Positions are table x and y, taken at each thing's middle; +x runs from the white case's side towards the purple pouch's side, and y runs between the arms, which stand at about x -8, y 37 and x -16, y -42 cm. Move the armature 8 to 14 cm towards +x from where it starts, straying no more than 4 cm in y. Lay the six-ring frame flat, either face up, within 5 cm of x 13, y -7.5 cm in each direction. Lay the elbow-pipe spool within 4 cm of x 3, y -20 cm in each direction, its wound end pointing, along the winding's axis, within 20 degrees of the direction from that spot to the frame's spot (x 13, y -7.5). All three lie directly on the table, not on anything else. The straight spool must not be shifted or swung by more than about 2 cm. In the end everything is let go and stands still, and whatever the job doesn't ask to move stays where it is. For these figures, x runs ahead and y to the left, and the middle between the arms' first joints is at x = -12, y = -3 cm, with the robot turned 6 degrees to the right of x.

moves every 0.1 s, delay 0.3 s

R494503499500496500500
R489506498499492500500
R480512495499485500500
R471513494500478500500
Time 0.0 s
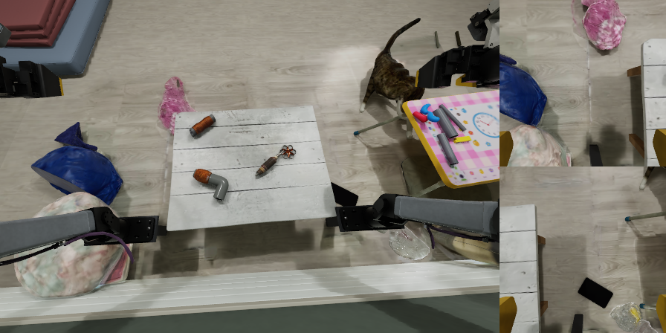C570 R614578335493589545600503508093 L390581324494589544600505504093

R464513493501473500500
R461510493503471501500
R460509493504470501500
R461510492503470502500
R461510492503470502500
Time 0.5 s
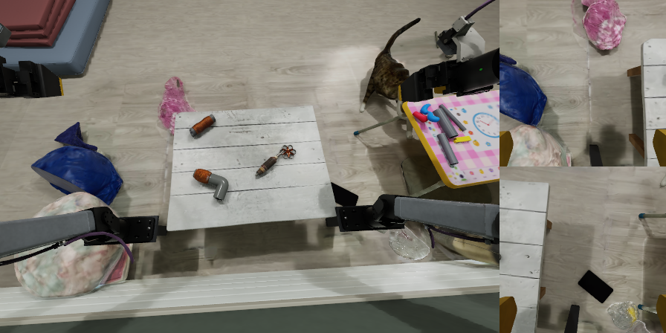C570 R605585333485592536595503530093 L390581324494589544600505504093

R461511492503470502500
R460511491503470502500
R460511491503470502500
R461511492503470502500
R461512492503471502500
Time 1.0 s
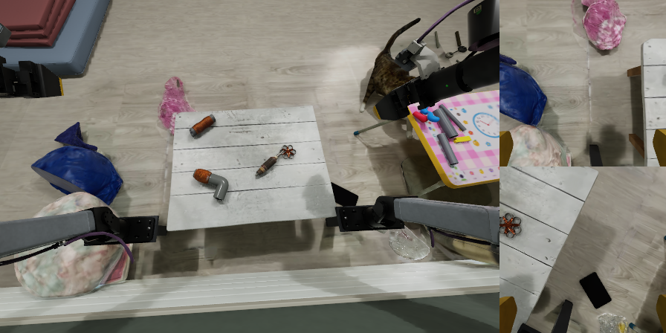C570 R592593330475593527579504561093 L390581324494589544600505504093

R461514492502471502500
R461516492500471502500
R461518493499470502500
R461519492499470502500
R461519491499470502500
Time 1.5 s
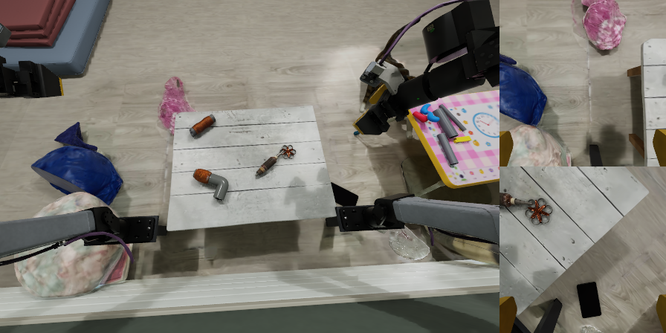C570 R579598326468593518553502585093 L390581324494589544600505504093

R461518490500470502500
R461518490500471502500
R462519489499471501500
R462519489499471501500
R463519489498471501500
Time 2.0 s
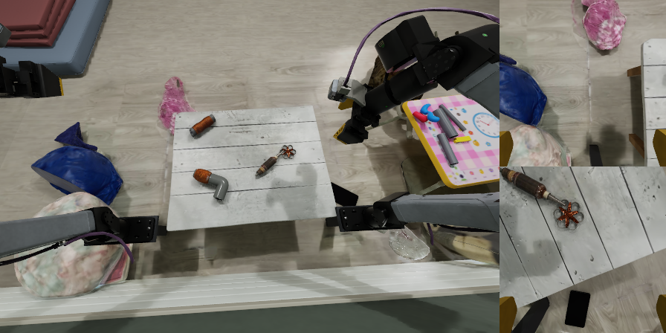C570 R566606324466594505520502598093 L390581324494589544600505504093

R462517489499471502500
R462514490500470503500
R461512491500470504500
R460510492501470504500
R460513492501471504500
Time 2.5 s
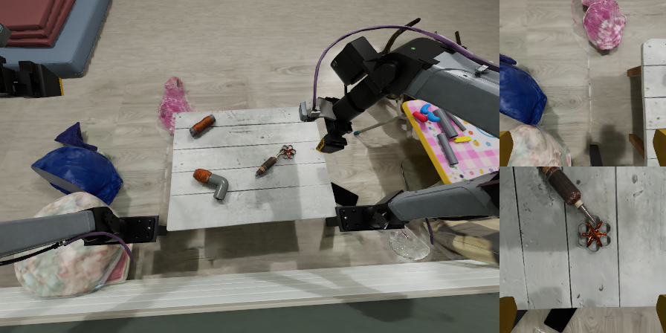C570 R553616320471595491485505599093 L390581324494589544600505504093

R461515490500471503500
R462519489500471503500
R465520489499472503500
R474514491499478503500
R479512492499482503500
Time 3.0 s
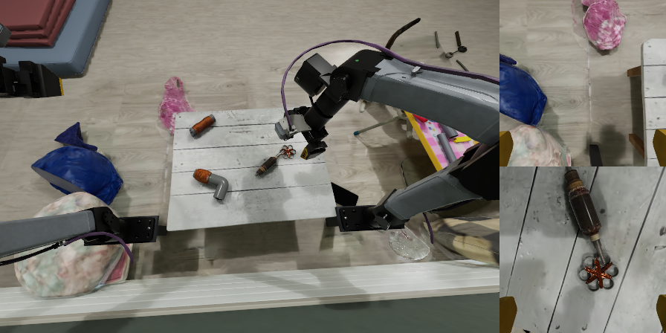C570 R540625318477596482452505588093 L390581324494589544600505504093

R483510493499485504500
R483510492499486503500
R485510492498488503500
R488507493498491502500
R490505495498493502500
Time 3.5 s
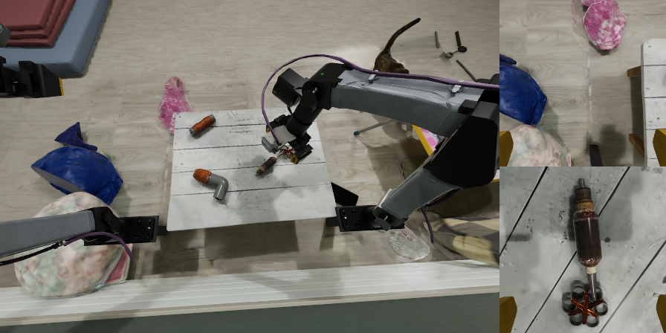C570 R533632317481596479434503575093 L390581324494589544600505504093

R491505495497494502500
R492506494497494502500
R492507493497493502500
R492507492497493501500
R493507491497494501500
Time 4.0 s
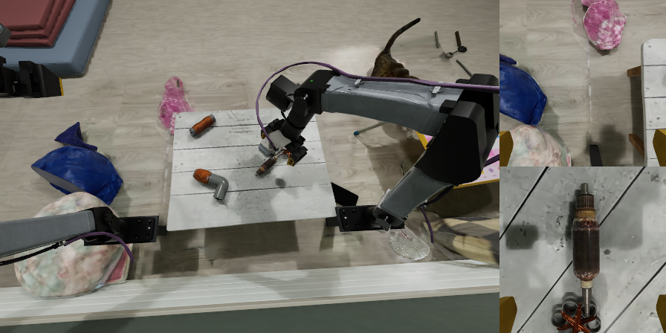C570 R531636316482596478429503570093 L390581324494589544600505504093

R495505491496495501500
R496502493496497501500
R498502492496497500500
R498502492496498500500
R498502492496498500500
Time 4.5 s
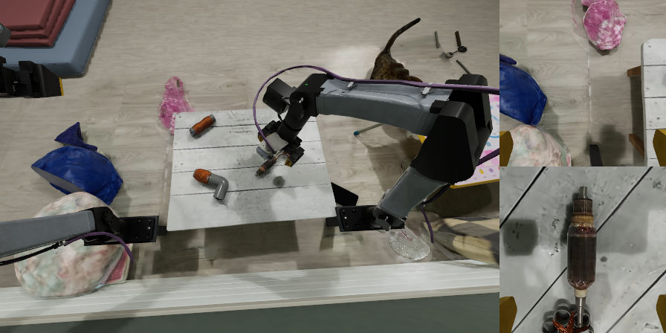C570 R529637316482596479426501567093 L390581324494589544600505504093

R499502492495498500500
R499502491495498499500
R499502491495498499500
R499502491495498499500
R499502491495498499500
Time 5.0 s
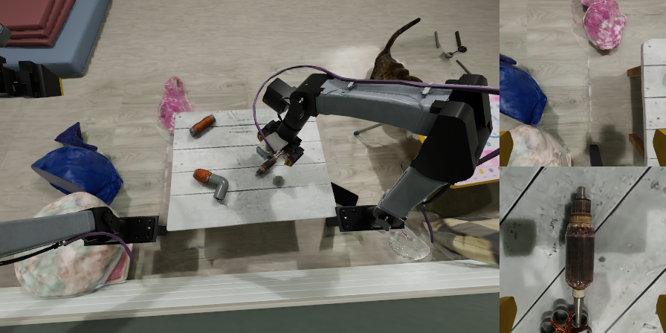C570 R529637316481596479426500567093 L390581324494589544600505504093

R499501492495498500500
R499500492496498500500
R500498494497498500500
R500497494497499500500
R500497494497499500500
R500497494497499500500
R500497495497499500500
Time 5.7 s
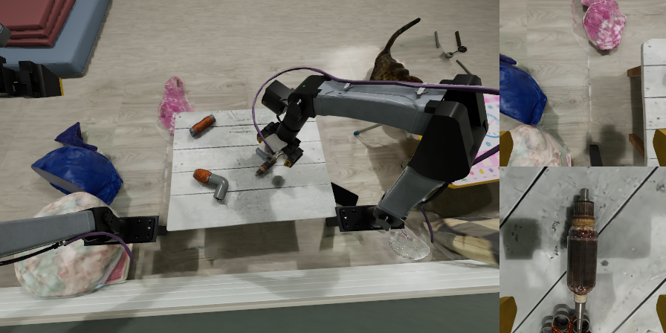C570 R529639316482596478425502566093 L390581324494589544600505504093

R500497495497499500500
R500497495497499500500
R500497495497499500500
R500497495497499500500
R501498495
R502499495
R502500496
R502500497
R502500498
R502500498
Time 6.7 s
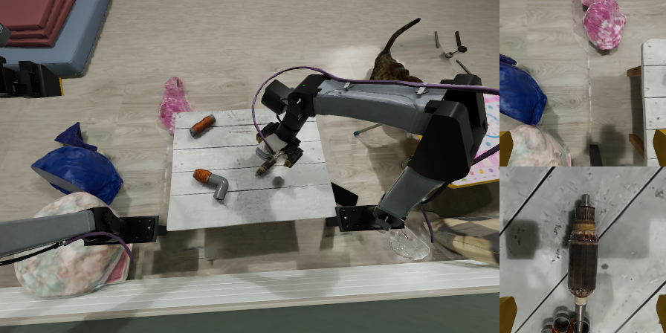C570 R529638315481595476425502566093 L390581324494589544600505504093

R501500498
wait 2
R499504497500501499474
R498509496500502499474
R495518494500504499487
R495524494500506500500
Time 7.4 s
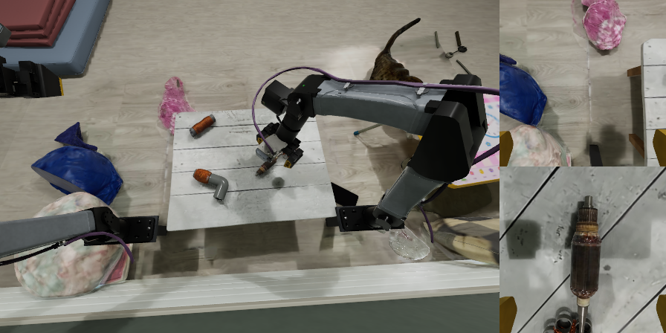C570 R529638315482595475424503565087 L390581324494589544600505504093

R496524496500506500500
R496523498500506500500
R495520501501505501500
R495519500501505501500
R497517500501504501500
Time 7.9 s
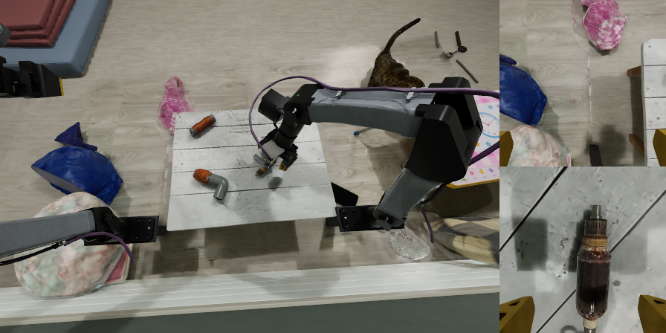C570 R527643311483595474425505566068 L390581324494589544600505504093

R497515500501504501500
R498515500501503501500
R498515500501503500500
R499515499
R499515499
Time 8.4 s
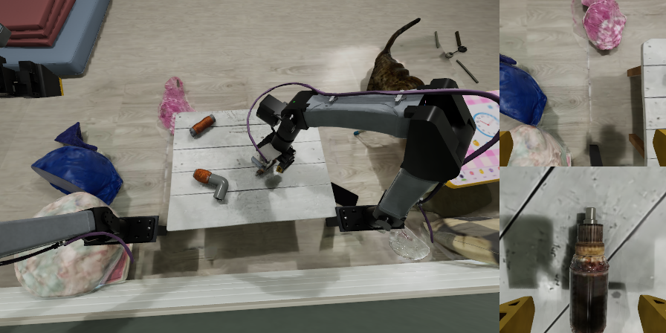C570 R526647311482595475427504568068 L390581324494589544600505504093

R500513500
R501511501
R501509501
R502508501
R502508501
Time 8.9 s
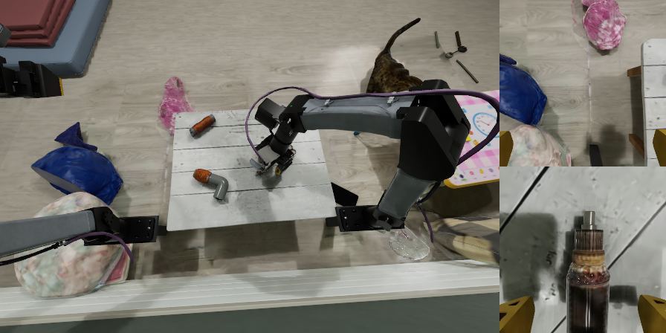C570 R525649311482595475427504568068 L390581324494589544600505504093

R502508500
R502508500
R502508500
R502508500
R502508500
R502506501
R500503502
R500502502
R500502502
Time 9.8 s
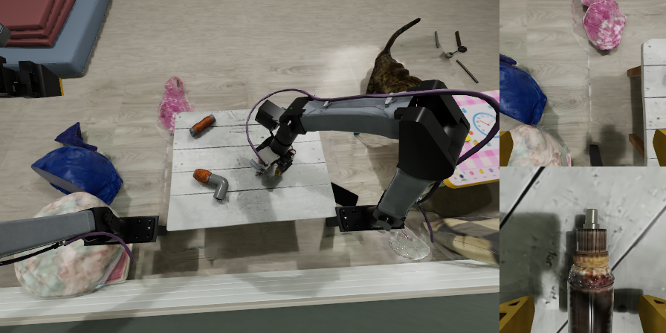C570 R526651310482595475428504569068 L390581324494589544600505504093

R501502501
R501502501
R501502501
R501502501
R501502501
R501502501
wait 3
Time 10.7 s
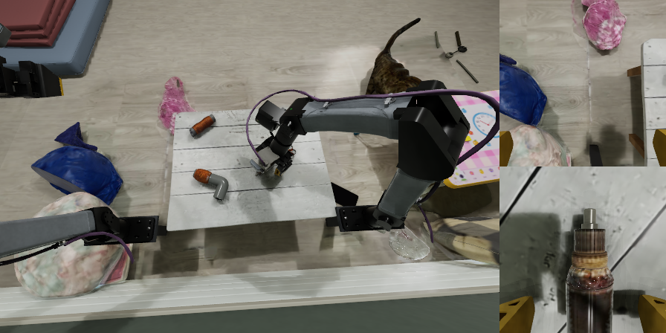C570 R526651310481595475428504569068 L390581324494589544600505504093

hold
R501500501501500500460
R501500501501500500460
R500499502501500500460
R501499501500500500471
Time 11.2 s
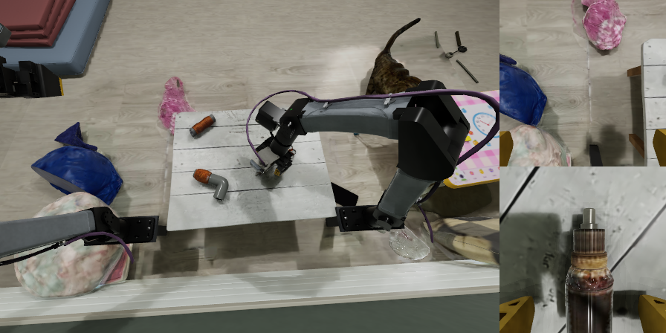C570 R526651310481595475428504570049 L390581324494589544600505504093

R501499501500500500472
R501499501500500500472
R501493501
R501487501
R501476503
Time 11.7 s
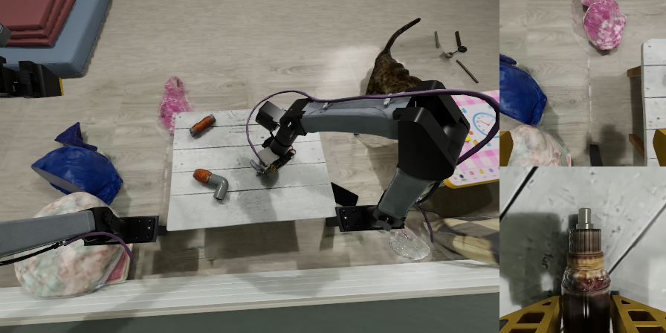C570 R525651310481595476428503570029 L390581324494589544600505504093

R500465504
R499458517500499500490
R494453531501498502490
R494460530502498503490
R499475534500497501490
R504487533498496499490
R502490531497495499490
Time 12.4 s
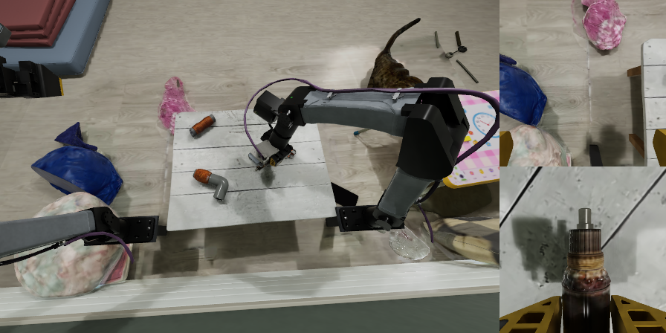C570 R524643315481595477428503570029 L390581324494589544600505504093

R501489533499496501490
R501488532499495501490
R501487521499495501490
R501492518499496501490
R503495514499496501490
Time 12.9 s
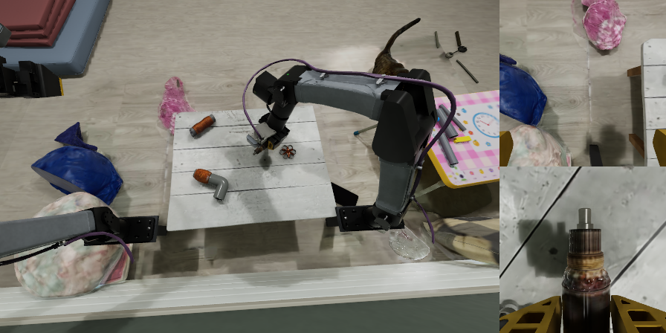C570 R523643329482596476427504569029 L390581324494589544600505504093

R502493511499497501490
R501495512500498502490
R501495510
R500493509500498502490
R499494509500498503490
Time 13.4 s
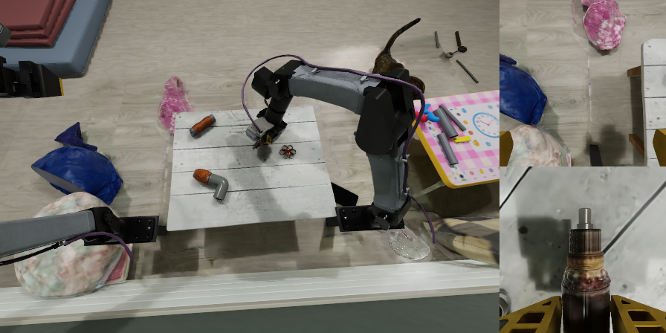C570 R522647336484595475426505567029 L390581324494590544600505504093

R499494510501498503490
R499492509501499503490
R498492509502499504490
R497493509502499504490
R497495509502499504490
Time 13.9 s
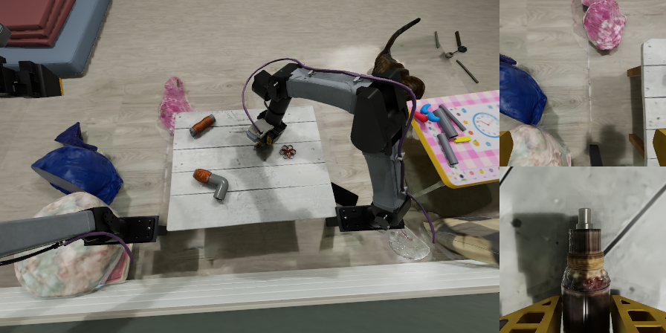C570 R523651336486595473425507566029 L390581324494590544600505504093

R498497508501499503490
R499497507501499503490
R499497506501499503490
R499497506501499503490
R500497506501499503490
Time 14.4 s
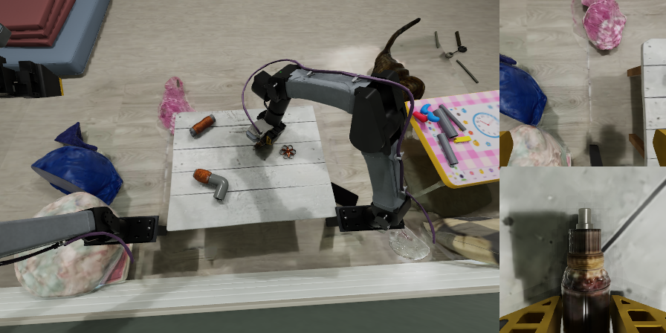C570 R522651337485595474425506566029 L390581324494590544600505504093

R500497506501499503490
R500497506501499503490
R500497506501499503490
R500497506501499503490
R500497506
R500497504
R499497501
R499497499
R499497498
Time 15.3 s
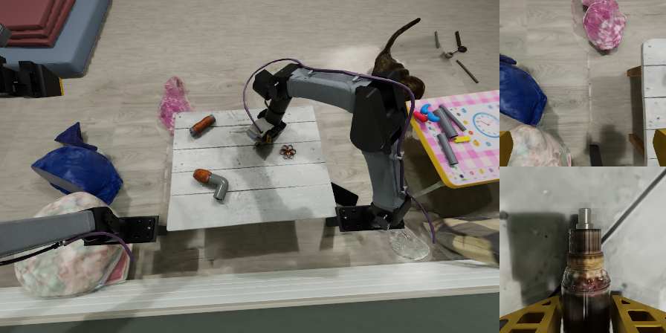C570 R523651339483595475425504566029 L390581325494590544600505504093

R499497498
R499497498
R499497498
R499497498
R499497498
R499497498
R499497498
R499497498
R499497498
R499497499
R499497499
R499498499
R499498499
R500498499
R500498499499500500540
R499498499499500500540
R499498499499500500535
R500498500500500499505
R501498500
R502499500
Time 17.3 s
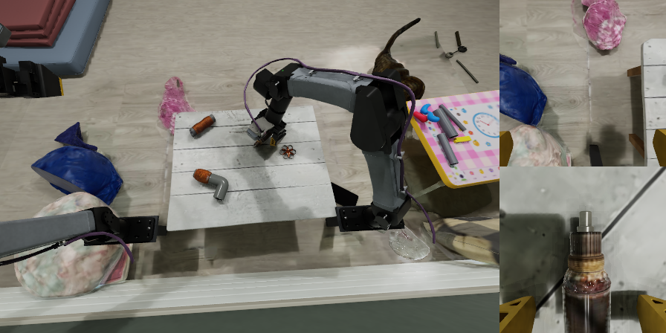C570 R522651339482595475424503565068 L390581325494590544600505504093

R502499500
R502499500
R502492500
R502486500
R502474501
R502465500
R507455497501505498500
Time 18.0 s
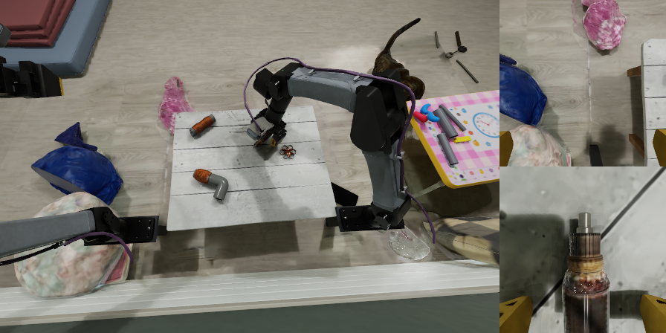C570 R522650339482595474424503565071 L390581325494590544600505504093

R513449493501511497500
R523452488502518495500
R529458485504524495500
R536475482504528492500
R535488487505530492500
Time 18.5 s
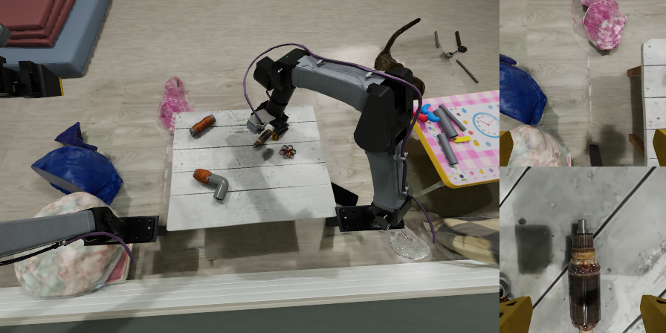C570 R522637338480595476428502569071 L390581325494590544600505504093

R531497495507531492500
R529500498508531493500
R528501500509531493500
R528502500509531494500
R519501505509524496500
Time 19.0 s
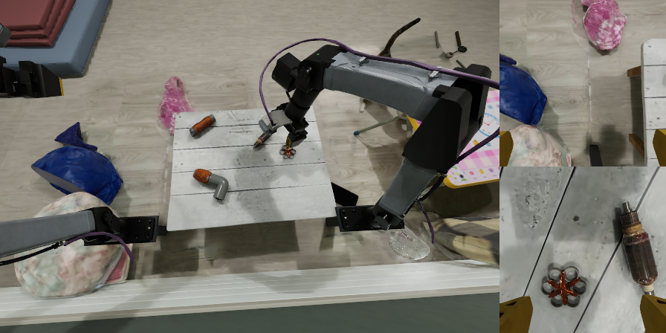C570 R535630328483596480450509586071 L390581325494590544600505504093

R515505507509521496500
R512509509508519497500
R513512507508517496500
R512509506508515497500
R507506509508512498500
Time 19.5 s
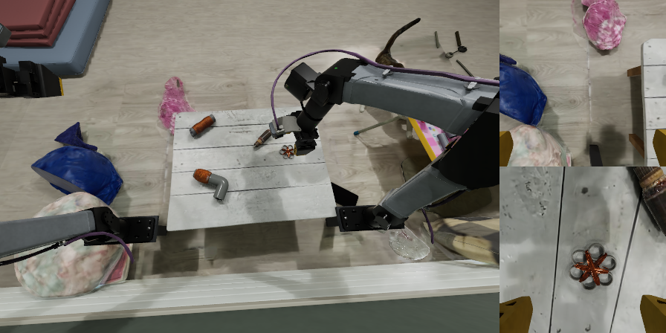C570 R544632323485598486476510597071 L390581325494590544600505504093

R503505511508509500500
R501506512508506500500
R501508511508505500500
R501508510507504499500
R501507510507504499500
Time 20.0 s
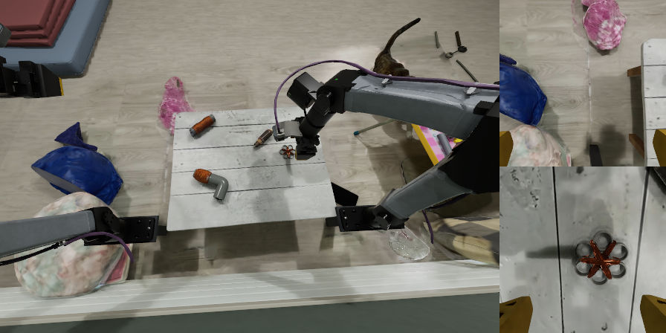C570 R547636321487598488488510599071 L390581325494590544600505504093

R501505510507504499500
R502505509506504499500
R503504508506504498500
R503504508506503498500
R503504508505503498500
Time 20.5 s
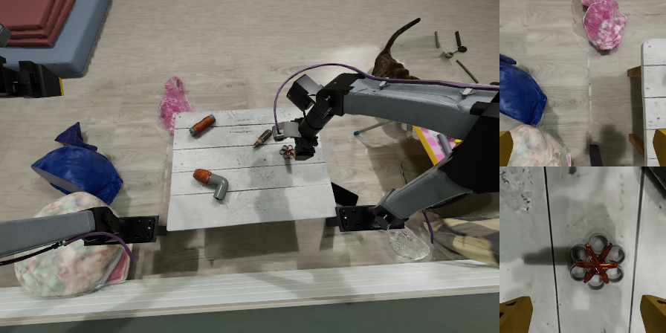C570 R546638322486599490489509599071 L390581325494590544600505504093

R503503508505503499500
R503504507505503499500
R503504507505503498500
R503504507505503498500
R503503507505503499500
R503503508505503499500
R503503507505503499500
R503503507505503499500
R502503507505503498500
R502503507505503499500
R503503507505503499500
R503503508505503499500
R503503507505503498500
R502503507505502499500
R502503507505503499500
R502503508505503499500
R503503507505503499500
R503503507505503499500
R502503507505503499500
R502502507505503499500
R502507508505503499522
R501512509505503499522
R500520508505504498511
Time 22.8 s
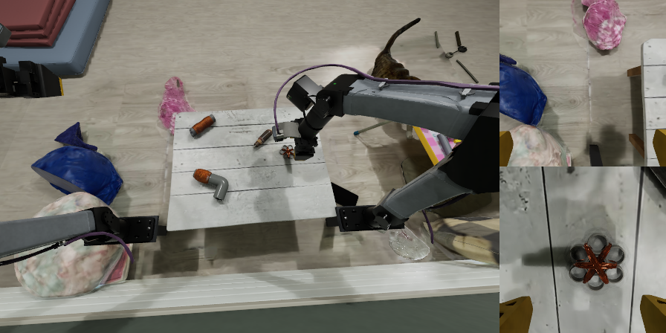C570 R546638322486599490490508599071 L390581325494590544600505504093

R499526508505505498500
R500525508505505498500
R500526508504504498500
R499523508505503498500
R498522508505503498500
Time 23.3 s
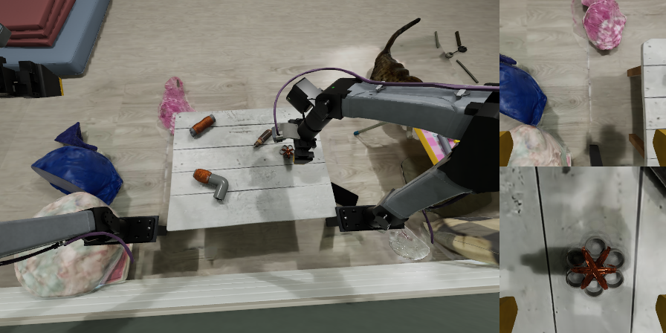C570 R546642322485599491492508599092 L390581325494590544600505504093

R500519507504503497500
R500518506504503497500
R501519506504503497500
R501519505504502497500
R502519505504502497500
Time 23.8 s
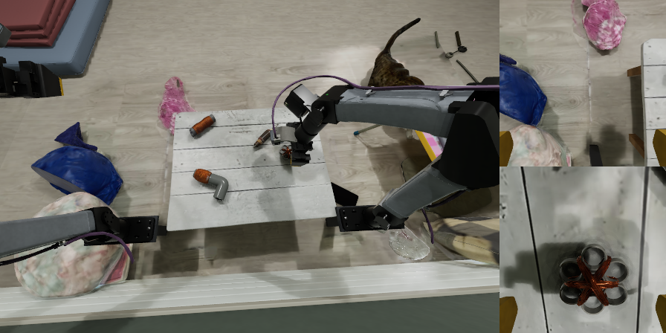C570 R545646323485598492492507599092 L390581325494590544600505504093

R502518505504502497500
R502515505504502497500
R502514505504502497500
R502512505504502497500
R503512504503502496500
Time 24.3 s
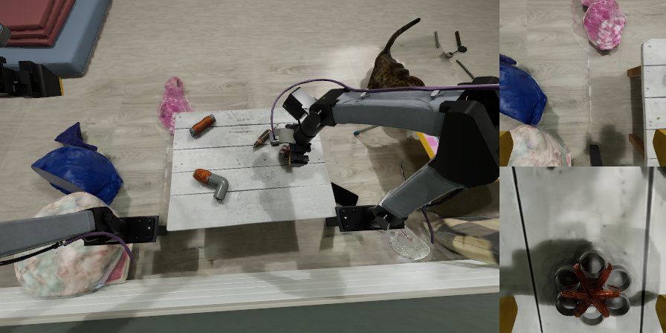C570 R545648323484598492492507599092 L390581325494590544600505504093

R503512504503502496500
R503512504503502496500
R503511504503503496500
R503510504503503497500
R503510505504502497500
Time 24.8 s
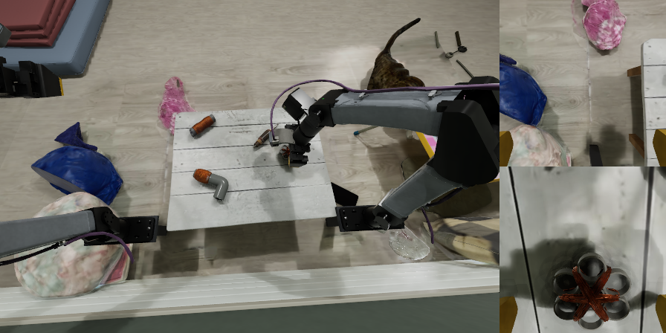C570 R544649323484598492492507599092 L390581325494590544600505504093

R503510505504502497500
R503510504504502496500
R503510505504502497500
R504510504503502497500
R504510505503502497500
R504510505503502497500
R504510505503502497500
R504510505503502497500
R504510505503502497500
R504510504503502497500
R503507503502502497500
R501503502
R499501502
R499500502
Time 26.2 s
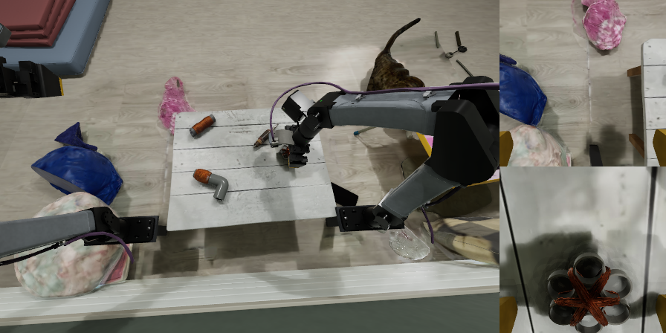C570 R545651324487599494494505600092 L390581325494590544600505504093

R498500501
hold
R498500501501501500460
R498500501501500500460
R498500501501500500460
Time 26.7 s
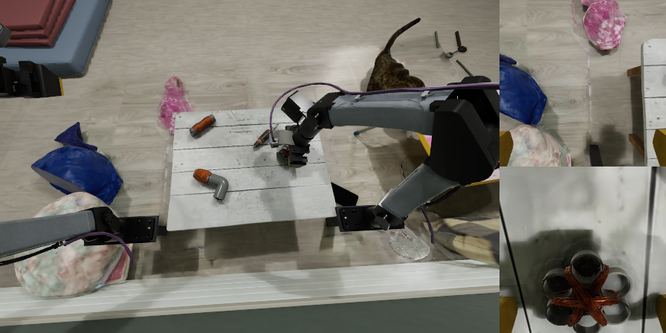C570 R546652324488599494494505600092 L390581325494590544600505504093

R498500501501500500460
R499500501501500500460
R498500501501500500460
hold
R499494501
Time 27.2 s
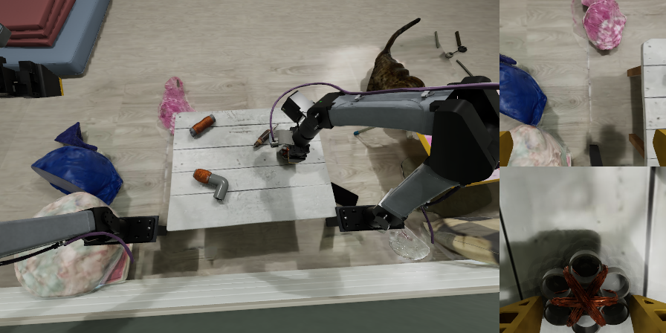C570 R546652324487599495495505600056 L390581325494590544600505504093

R499488501
R495477500
R491467500
R478461497
R468459494
R473466493
R472477490
R472487489499502498490
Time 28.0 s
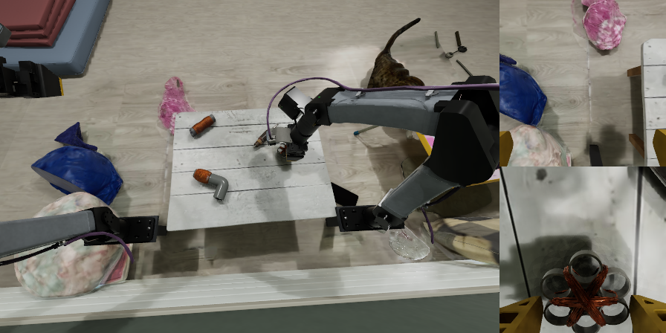C570 R540645324487599496493503600056 L390581325494590544600505504093

R465491488499501497490
R460493487
R460494489
R468494491499503498490
R470497492499503498490
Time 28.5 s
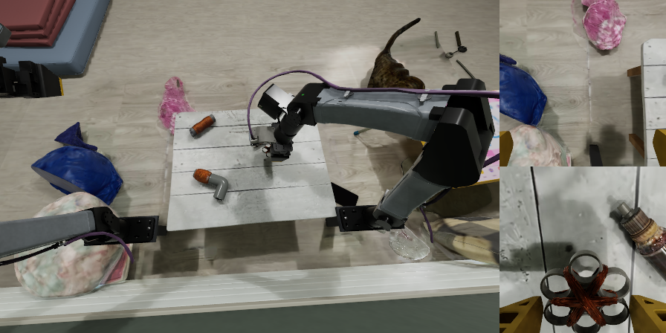C570 R527641320486599496491503600056 L390581325494590544600505504093

R471500492500503498490
R480499495
R483502494
R485504496
R487502499
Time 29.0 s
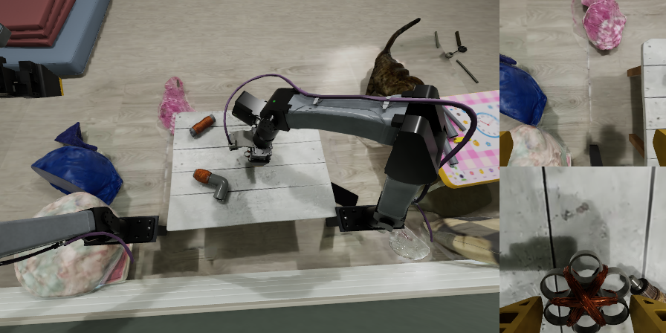C570 R512642316486599496491503600056 L390581325494590544600505504093

R488504498
R489504500
R489501502
R489502502
R490502502
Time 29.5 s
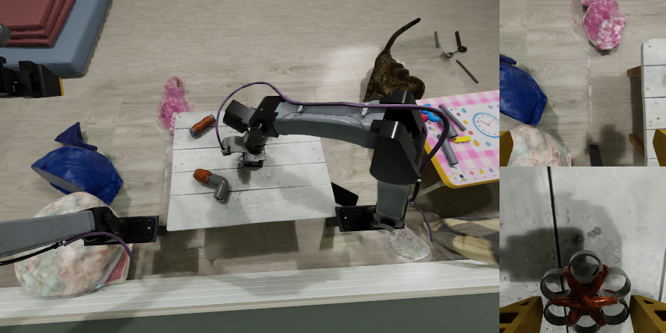C570 R508646314488599495492505600056 L390581325494590544600505504093

R490501503
R490502503502500502490
R491504503
R492504503
R492504503502500502490
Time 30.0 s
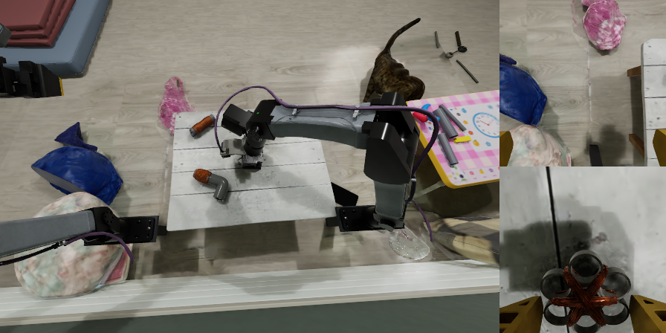C570 R507649313490599494493505600056 L390581325494590544600505504093

R493503502502500502490
R494504502
R495504501
R496504501
R497503500
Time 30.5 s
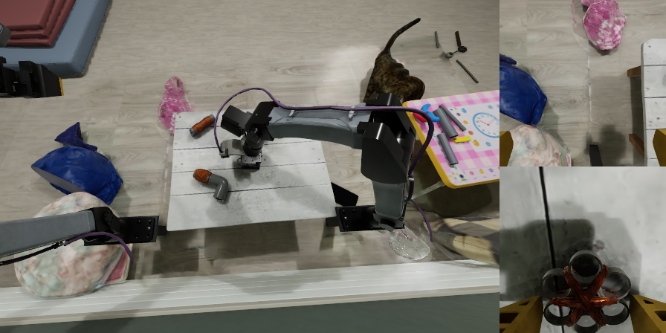C570 R506650314488599495493505600056 L390581325494590544600505504093

R497503500
R497502500
R497502500
R498502500
R498502500
R498502500
R498502500
R498502500
R498502500
R498502500
R498502500
R499502500
hold
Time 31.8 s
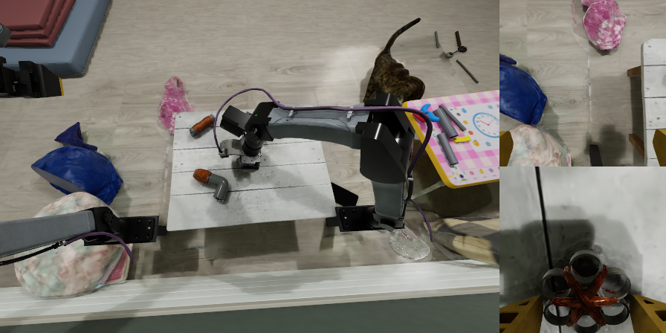C570 R506651314488599495493504600056 L390581325494590544600505504093

hold
hold
hold
R500500500500500500530
R500500500500500500530
R500500500500500500526
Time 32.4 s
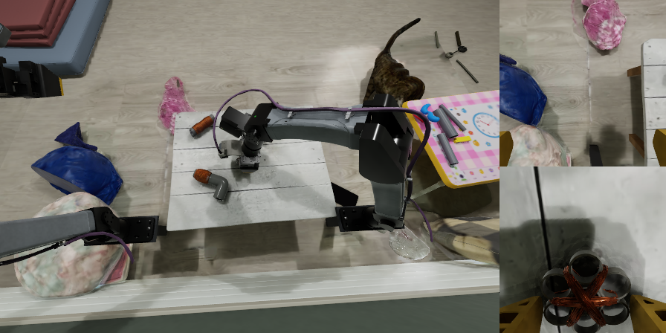C570 R505651314488599496493504600056 L390581325494590544600505504093

hold
hold
hold
hold
R500493500
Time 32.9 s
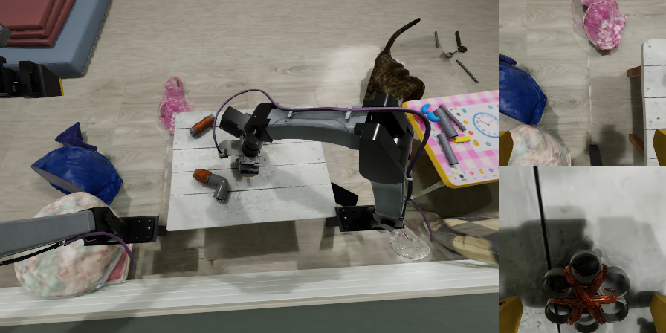C570 R505651314488599496493503600085 L390581325494590544600505504093

R500486500
R500473500
R499460500
R494444496500503502500
R492433491500506504500
R485439480500511505500
R480448472500514507500
R477454469501517508500
R473462469501519509500
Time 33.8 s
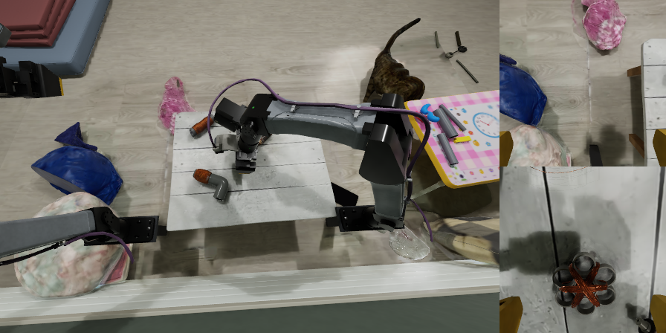C570 R502642314486599496496503600085 L390581325494590544600505504093

R470465474502520510500
R471468480503520511500
R473476486503518510500
R475482492503516510500
R475485496503514510500
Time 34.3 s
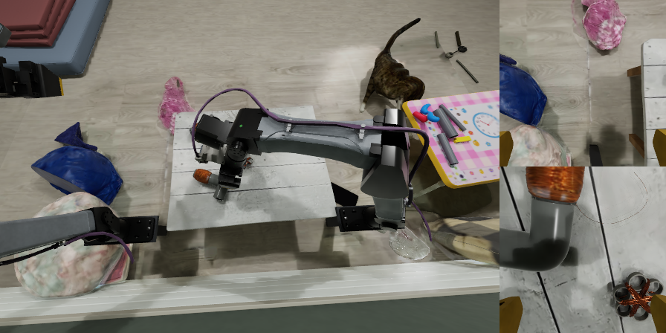C570 R492636299482598498512504599085 L390581325494590544600505504093

R476488499503511509500
R480490501503508508500
R483494503503506506500
R486496505503504505500
R487498505502503505500
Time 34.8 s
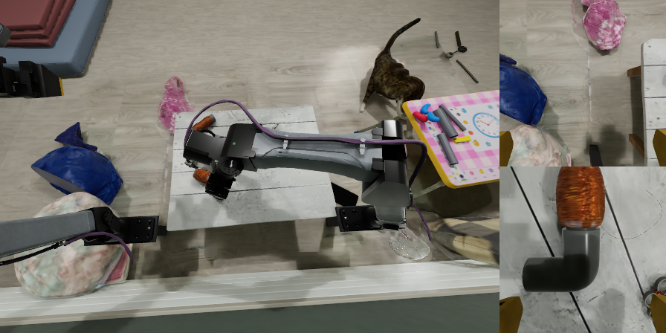C570 R486634293476597503528504596085 L390581325494590544600505504093

R487498505502502505500
R488499505502501505500
R489500504502501504500
R491499504502501503500
R494499503502501503500
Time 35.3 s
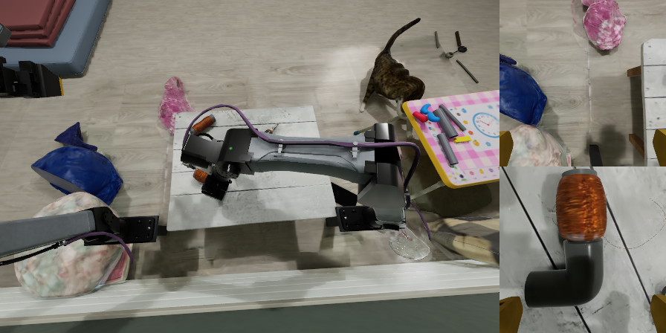C570 R484636293475597505531503595085 L390581325494590544600505504093

R494496503502501503500
R494495503502500503500
R496496502
R496495503
R496496502
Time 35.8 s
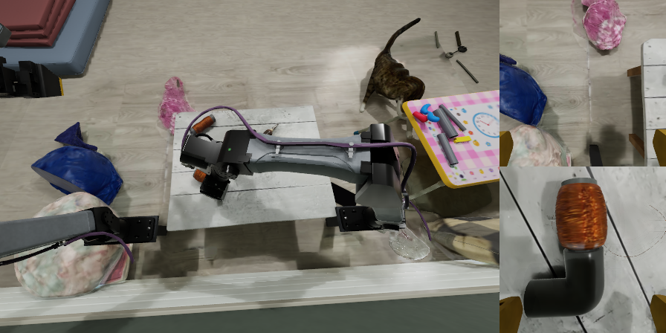C570 R482637293473596505532503595085 L390581325494590544600505504093

R496496502
R496496502
R496496502
R496496502
R496495503
R497496502
R497496502
R498496501
R498496501
R498497501
R498497501
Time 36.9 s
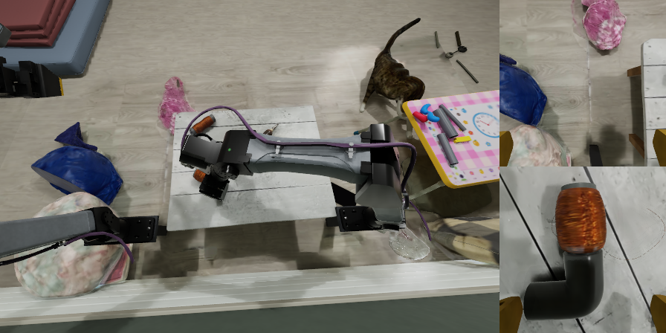C570 R482637294472596506532503595085 L390581325494590544600505504093

R498496501
R498497501
R498497501
R498497501
R498496501
R498497501
R498496501
R496502501500500501494
R493506501500500501494
R490516502
R488522502
R489518502
R490513502
R490509502
R491509502
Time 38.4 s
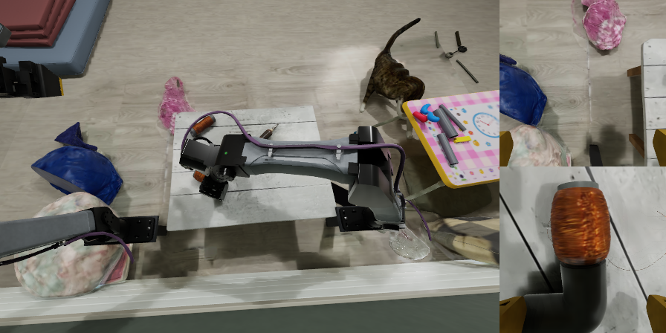C570 R480643294473596506532503595080 L390581325494590544600505504093

R493510502
R495510502
R496509501
R496509502
R497507501
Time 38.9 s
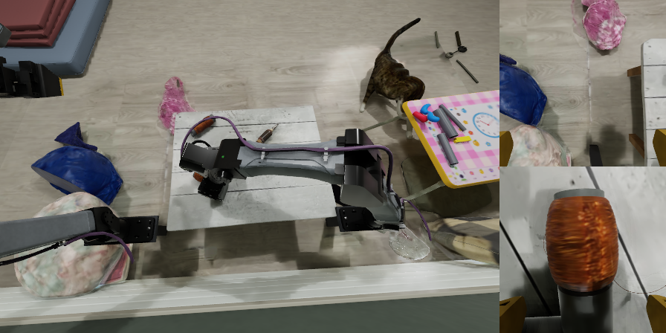C570 R478647294472596506532503595080 L390581325494590544600505504093

R498509501
R498509501
R498508501
R499506501
R500504501
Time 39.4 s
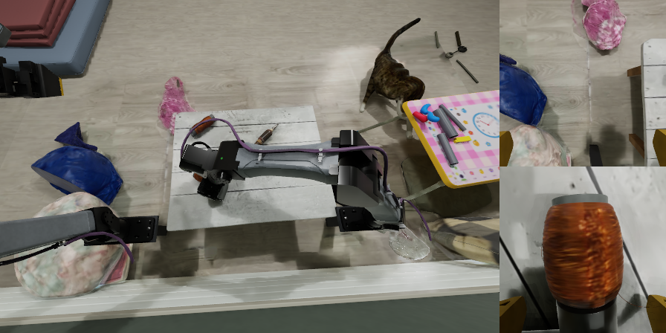C570 R477649295471596507532503595080 L390581325494590544600505504093

R500502501
R500502501
R500502501
R500502501
R500502501
R500502501
R500502501
R500502501
R500502501
R500502501
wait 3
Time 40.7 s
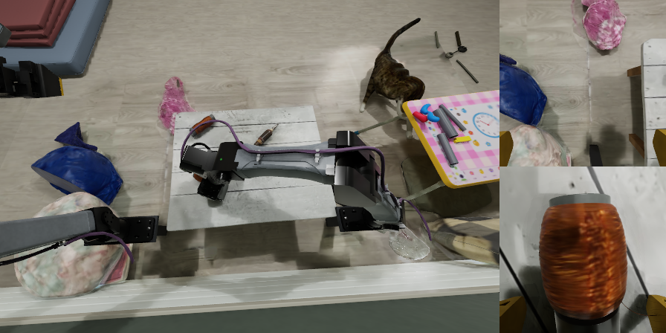C570 R476651295471596507532503595080 L390581325494590544600505504093

hold
R500500500500500500460
R500500499500500500460
R500500500500500500460
R500500500500500500460
R501500500500500500463
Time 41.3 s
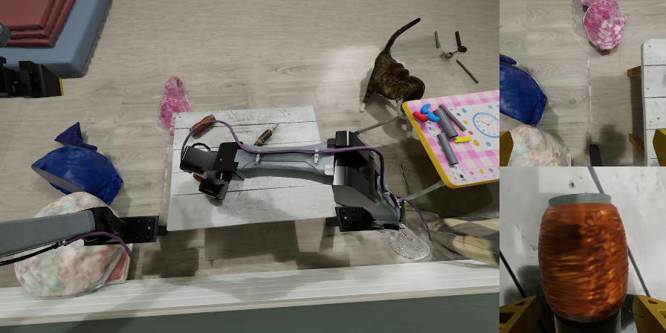C570 R476651295471596507532503595041 L390581325494590544600505504093

R500500500500500500463
R500500500500500500463
R500493500
R500487500
R503475501
R505463501
R518456502500501500490
R527450503501502502490
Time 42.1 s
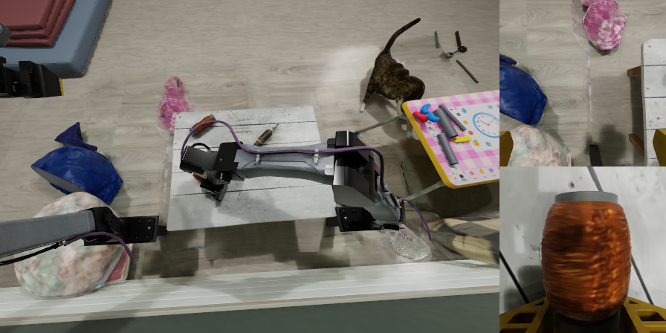C570 R476651295472596507532503595038 L390581325494590544600505504093

R529448503501502504490
R534448507501503505490
R536453510502504507490
R541461510502504506490
R526466509502503508490
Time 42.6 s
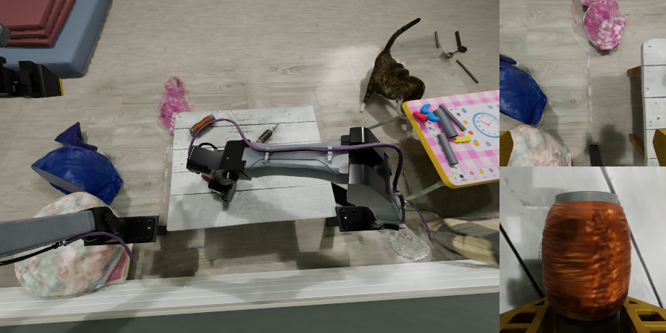C570 R486646294477597506533502594038 L390581325494590544600505504093

R521466509503503509490
R522467509503502511490
R533468509503503510490
R523467509503502510490
R521468510503502510490
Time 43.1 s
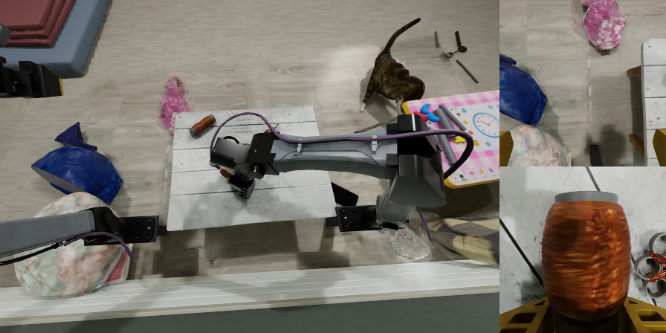C570 R503644296480598506537502593038 L390581325494590544600505504093

R522470509503501510490
R534474508503502508490
R525474507503501508490
R523474507503501509490
R525476507503500509490
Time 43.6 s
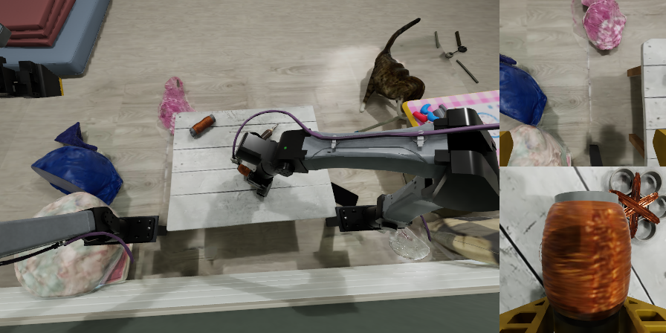C570 R518643298480598508542502591038 L390581325494590544600505504093

R534479507502501508490
R536483507502501508490
R534487506502501508490
R519487504502499508490
R512492503502499508490
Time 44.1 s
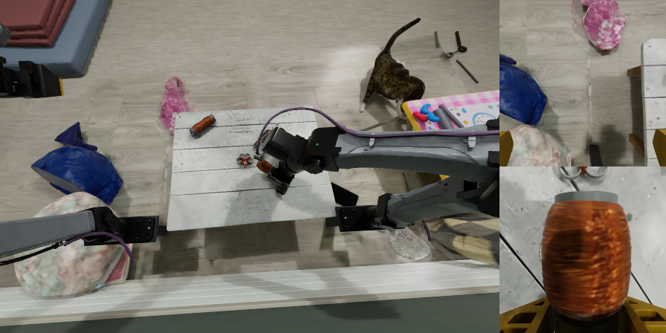C570 R532641300480597509546501589038 L390581325494590544600505504093

R507496503502498509490
R505495502502498508490
R502496503502499508490
R496495504503498509490
R494493504503499509490
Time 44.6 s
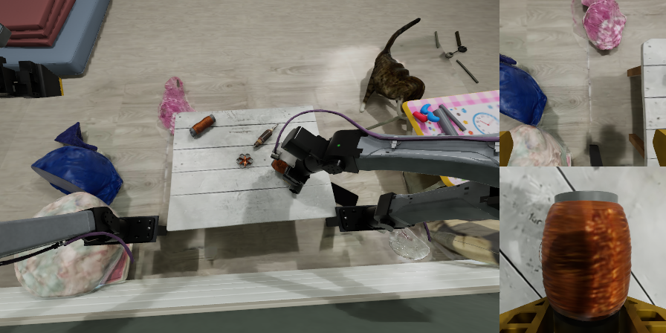C570 R543645301480598510548501588038 L390581325494590544600505504093

R494494503503499509490
R492494504503499509490
R493494503502499508490
R492494503502499507490
R491494503502498507490
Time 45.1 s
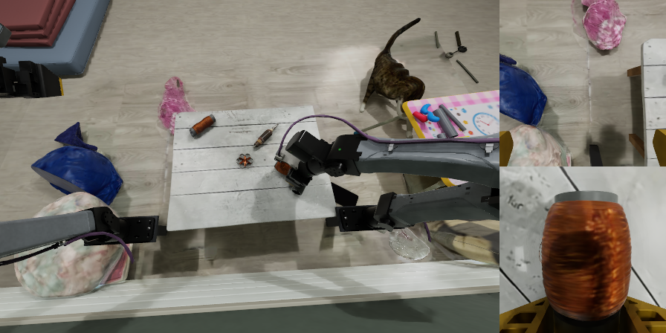C570 R546649301480597510548501588038 L390581325494590544600505504093

R492495502501498506490
R494497502501498505490
R494498501501499505490
R495500501500499505490
R496500501500499504490
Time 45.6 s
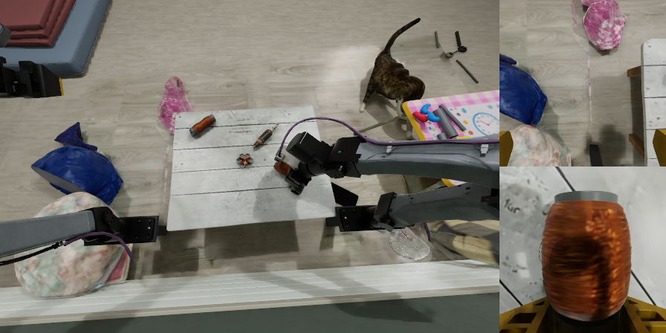C570 R545650302477597512548501588038 L390581325494590544600505504093

R495498501500499504490
R497498500500499504490
R497498499499499503490
R498498499499499503490
R498498499
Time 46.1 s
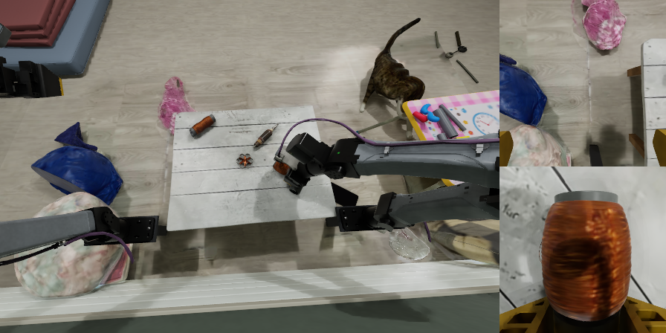C570 R544651302475596513548501588038 L390581325494590544600505504093

R498498499
R499498499
R499498499
R499497499
R499498499
R499498499
R499498499
R499498499
R499498499
R499498498
R499498498
R500498498
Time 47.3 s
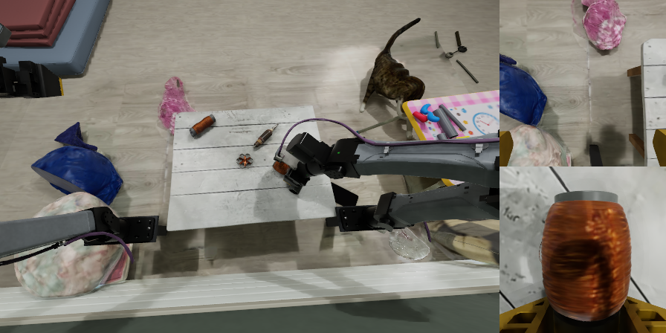C570 R544651303474596512548501588038 L390581325494590544600505504093

R500498498
R500498498500499501540
R500498498500499501540
R500498498500499501540
R500497498500499500509
R500496499
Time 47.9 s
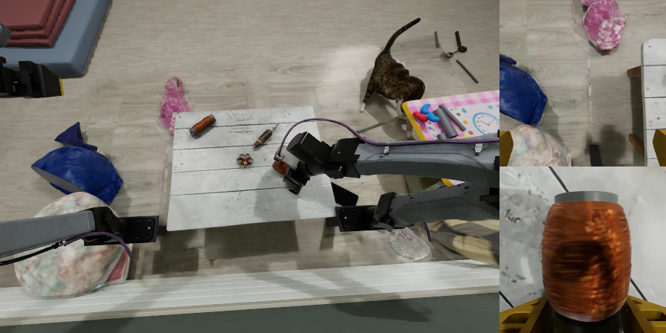C570 R544651303473596512548502588074 L390581325494590544600505504093

R500496499
R500496499
R500496499
R500490499
R500484499
R500472499
R499461499
R501450498
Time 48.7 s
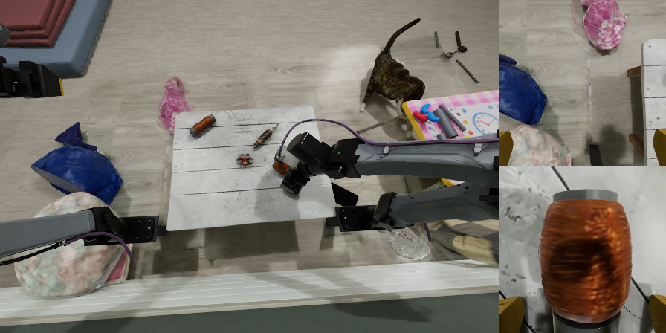C570 R544651303473596512547502588083 L390581325494590544600505504093

R507446495
R516452489
R523459485498500497500
R525470484497500497500
R524476485497500497500
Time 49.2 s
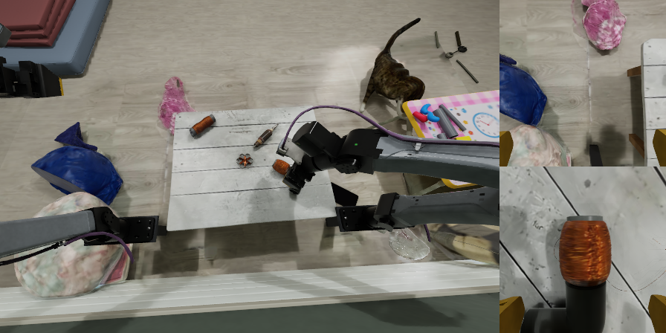C570 R544636303470594514547502588083 L390581325494590544600505504093

R516483489498500497500
R510487494
R505490497
R502489498
R501489499
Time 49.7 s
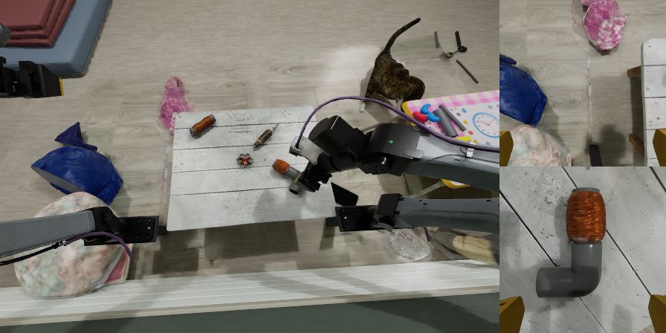C570 R551629298473596512547502588083 L390581325494590544600505504093

R500488500
R500488500
R500488500
R500488500
R499488500
R499488500
R499490500
R501492499
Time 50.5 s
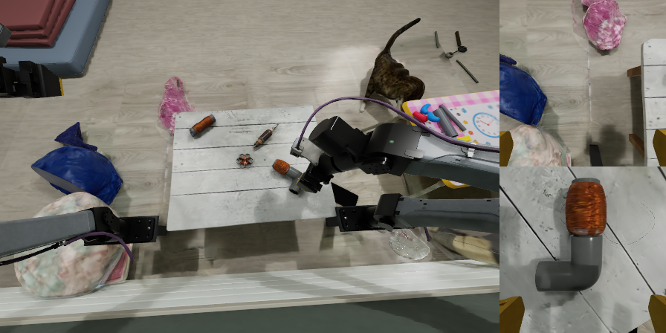C570 R551629298474596511547503588083 L390581325494590544600505504093

R501492499
R500493500
R500495500
R500495500
R499495500
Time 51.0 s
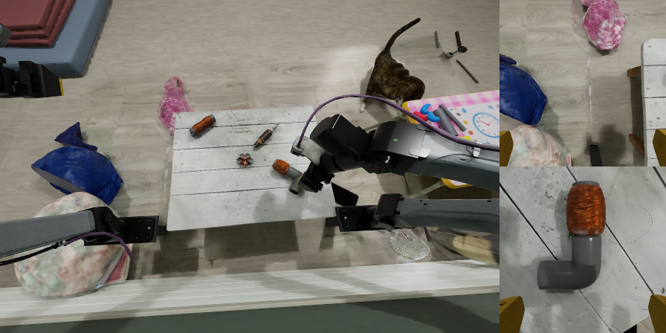C570 R551628298474596511547502588083 L390581325494590544600505504093

R500495500
R499495500
R499495500
R499495500
R500495501
R500495501
R500496501
R500496500
R500497500
R500497500
R499496500
R499496500
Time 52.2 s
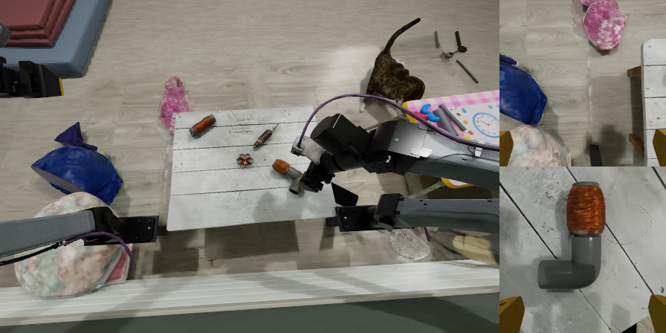C570 R551628298474596511547502588083 L390581325494590544600505504093

R500496500
R500497501
R500497500
R500497500
R500497500
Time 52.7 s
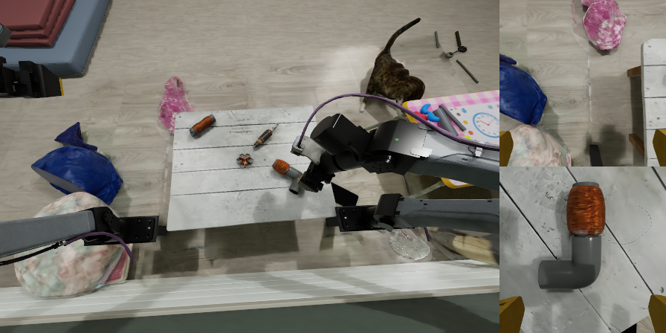C570 R551628298474596511547502588083 L390581325494590544600505504093

R500497500
R500497500
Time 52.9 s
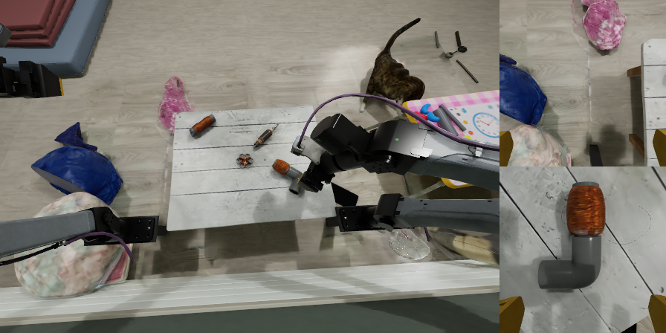C570 R551628298474596511547502588083 L390581325494590544600505504093

done
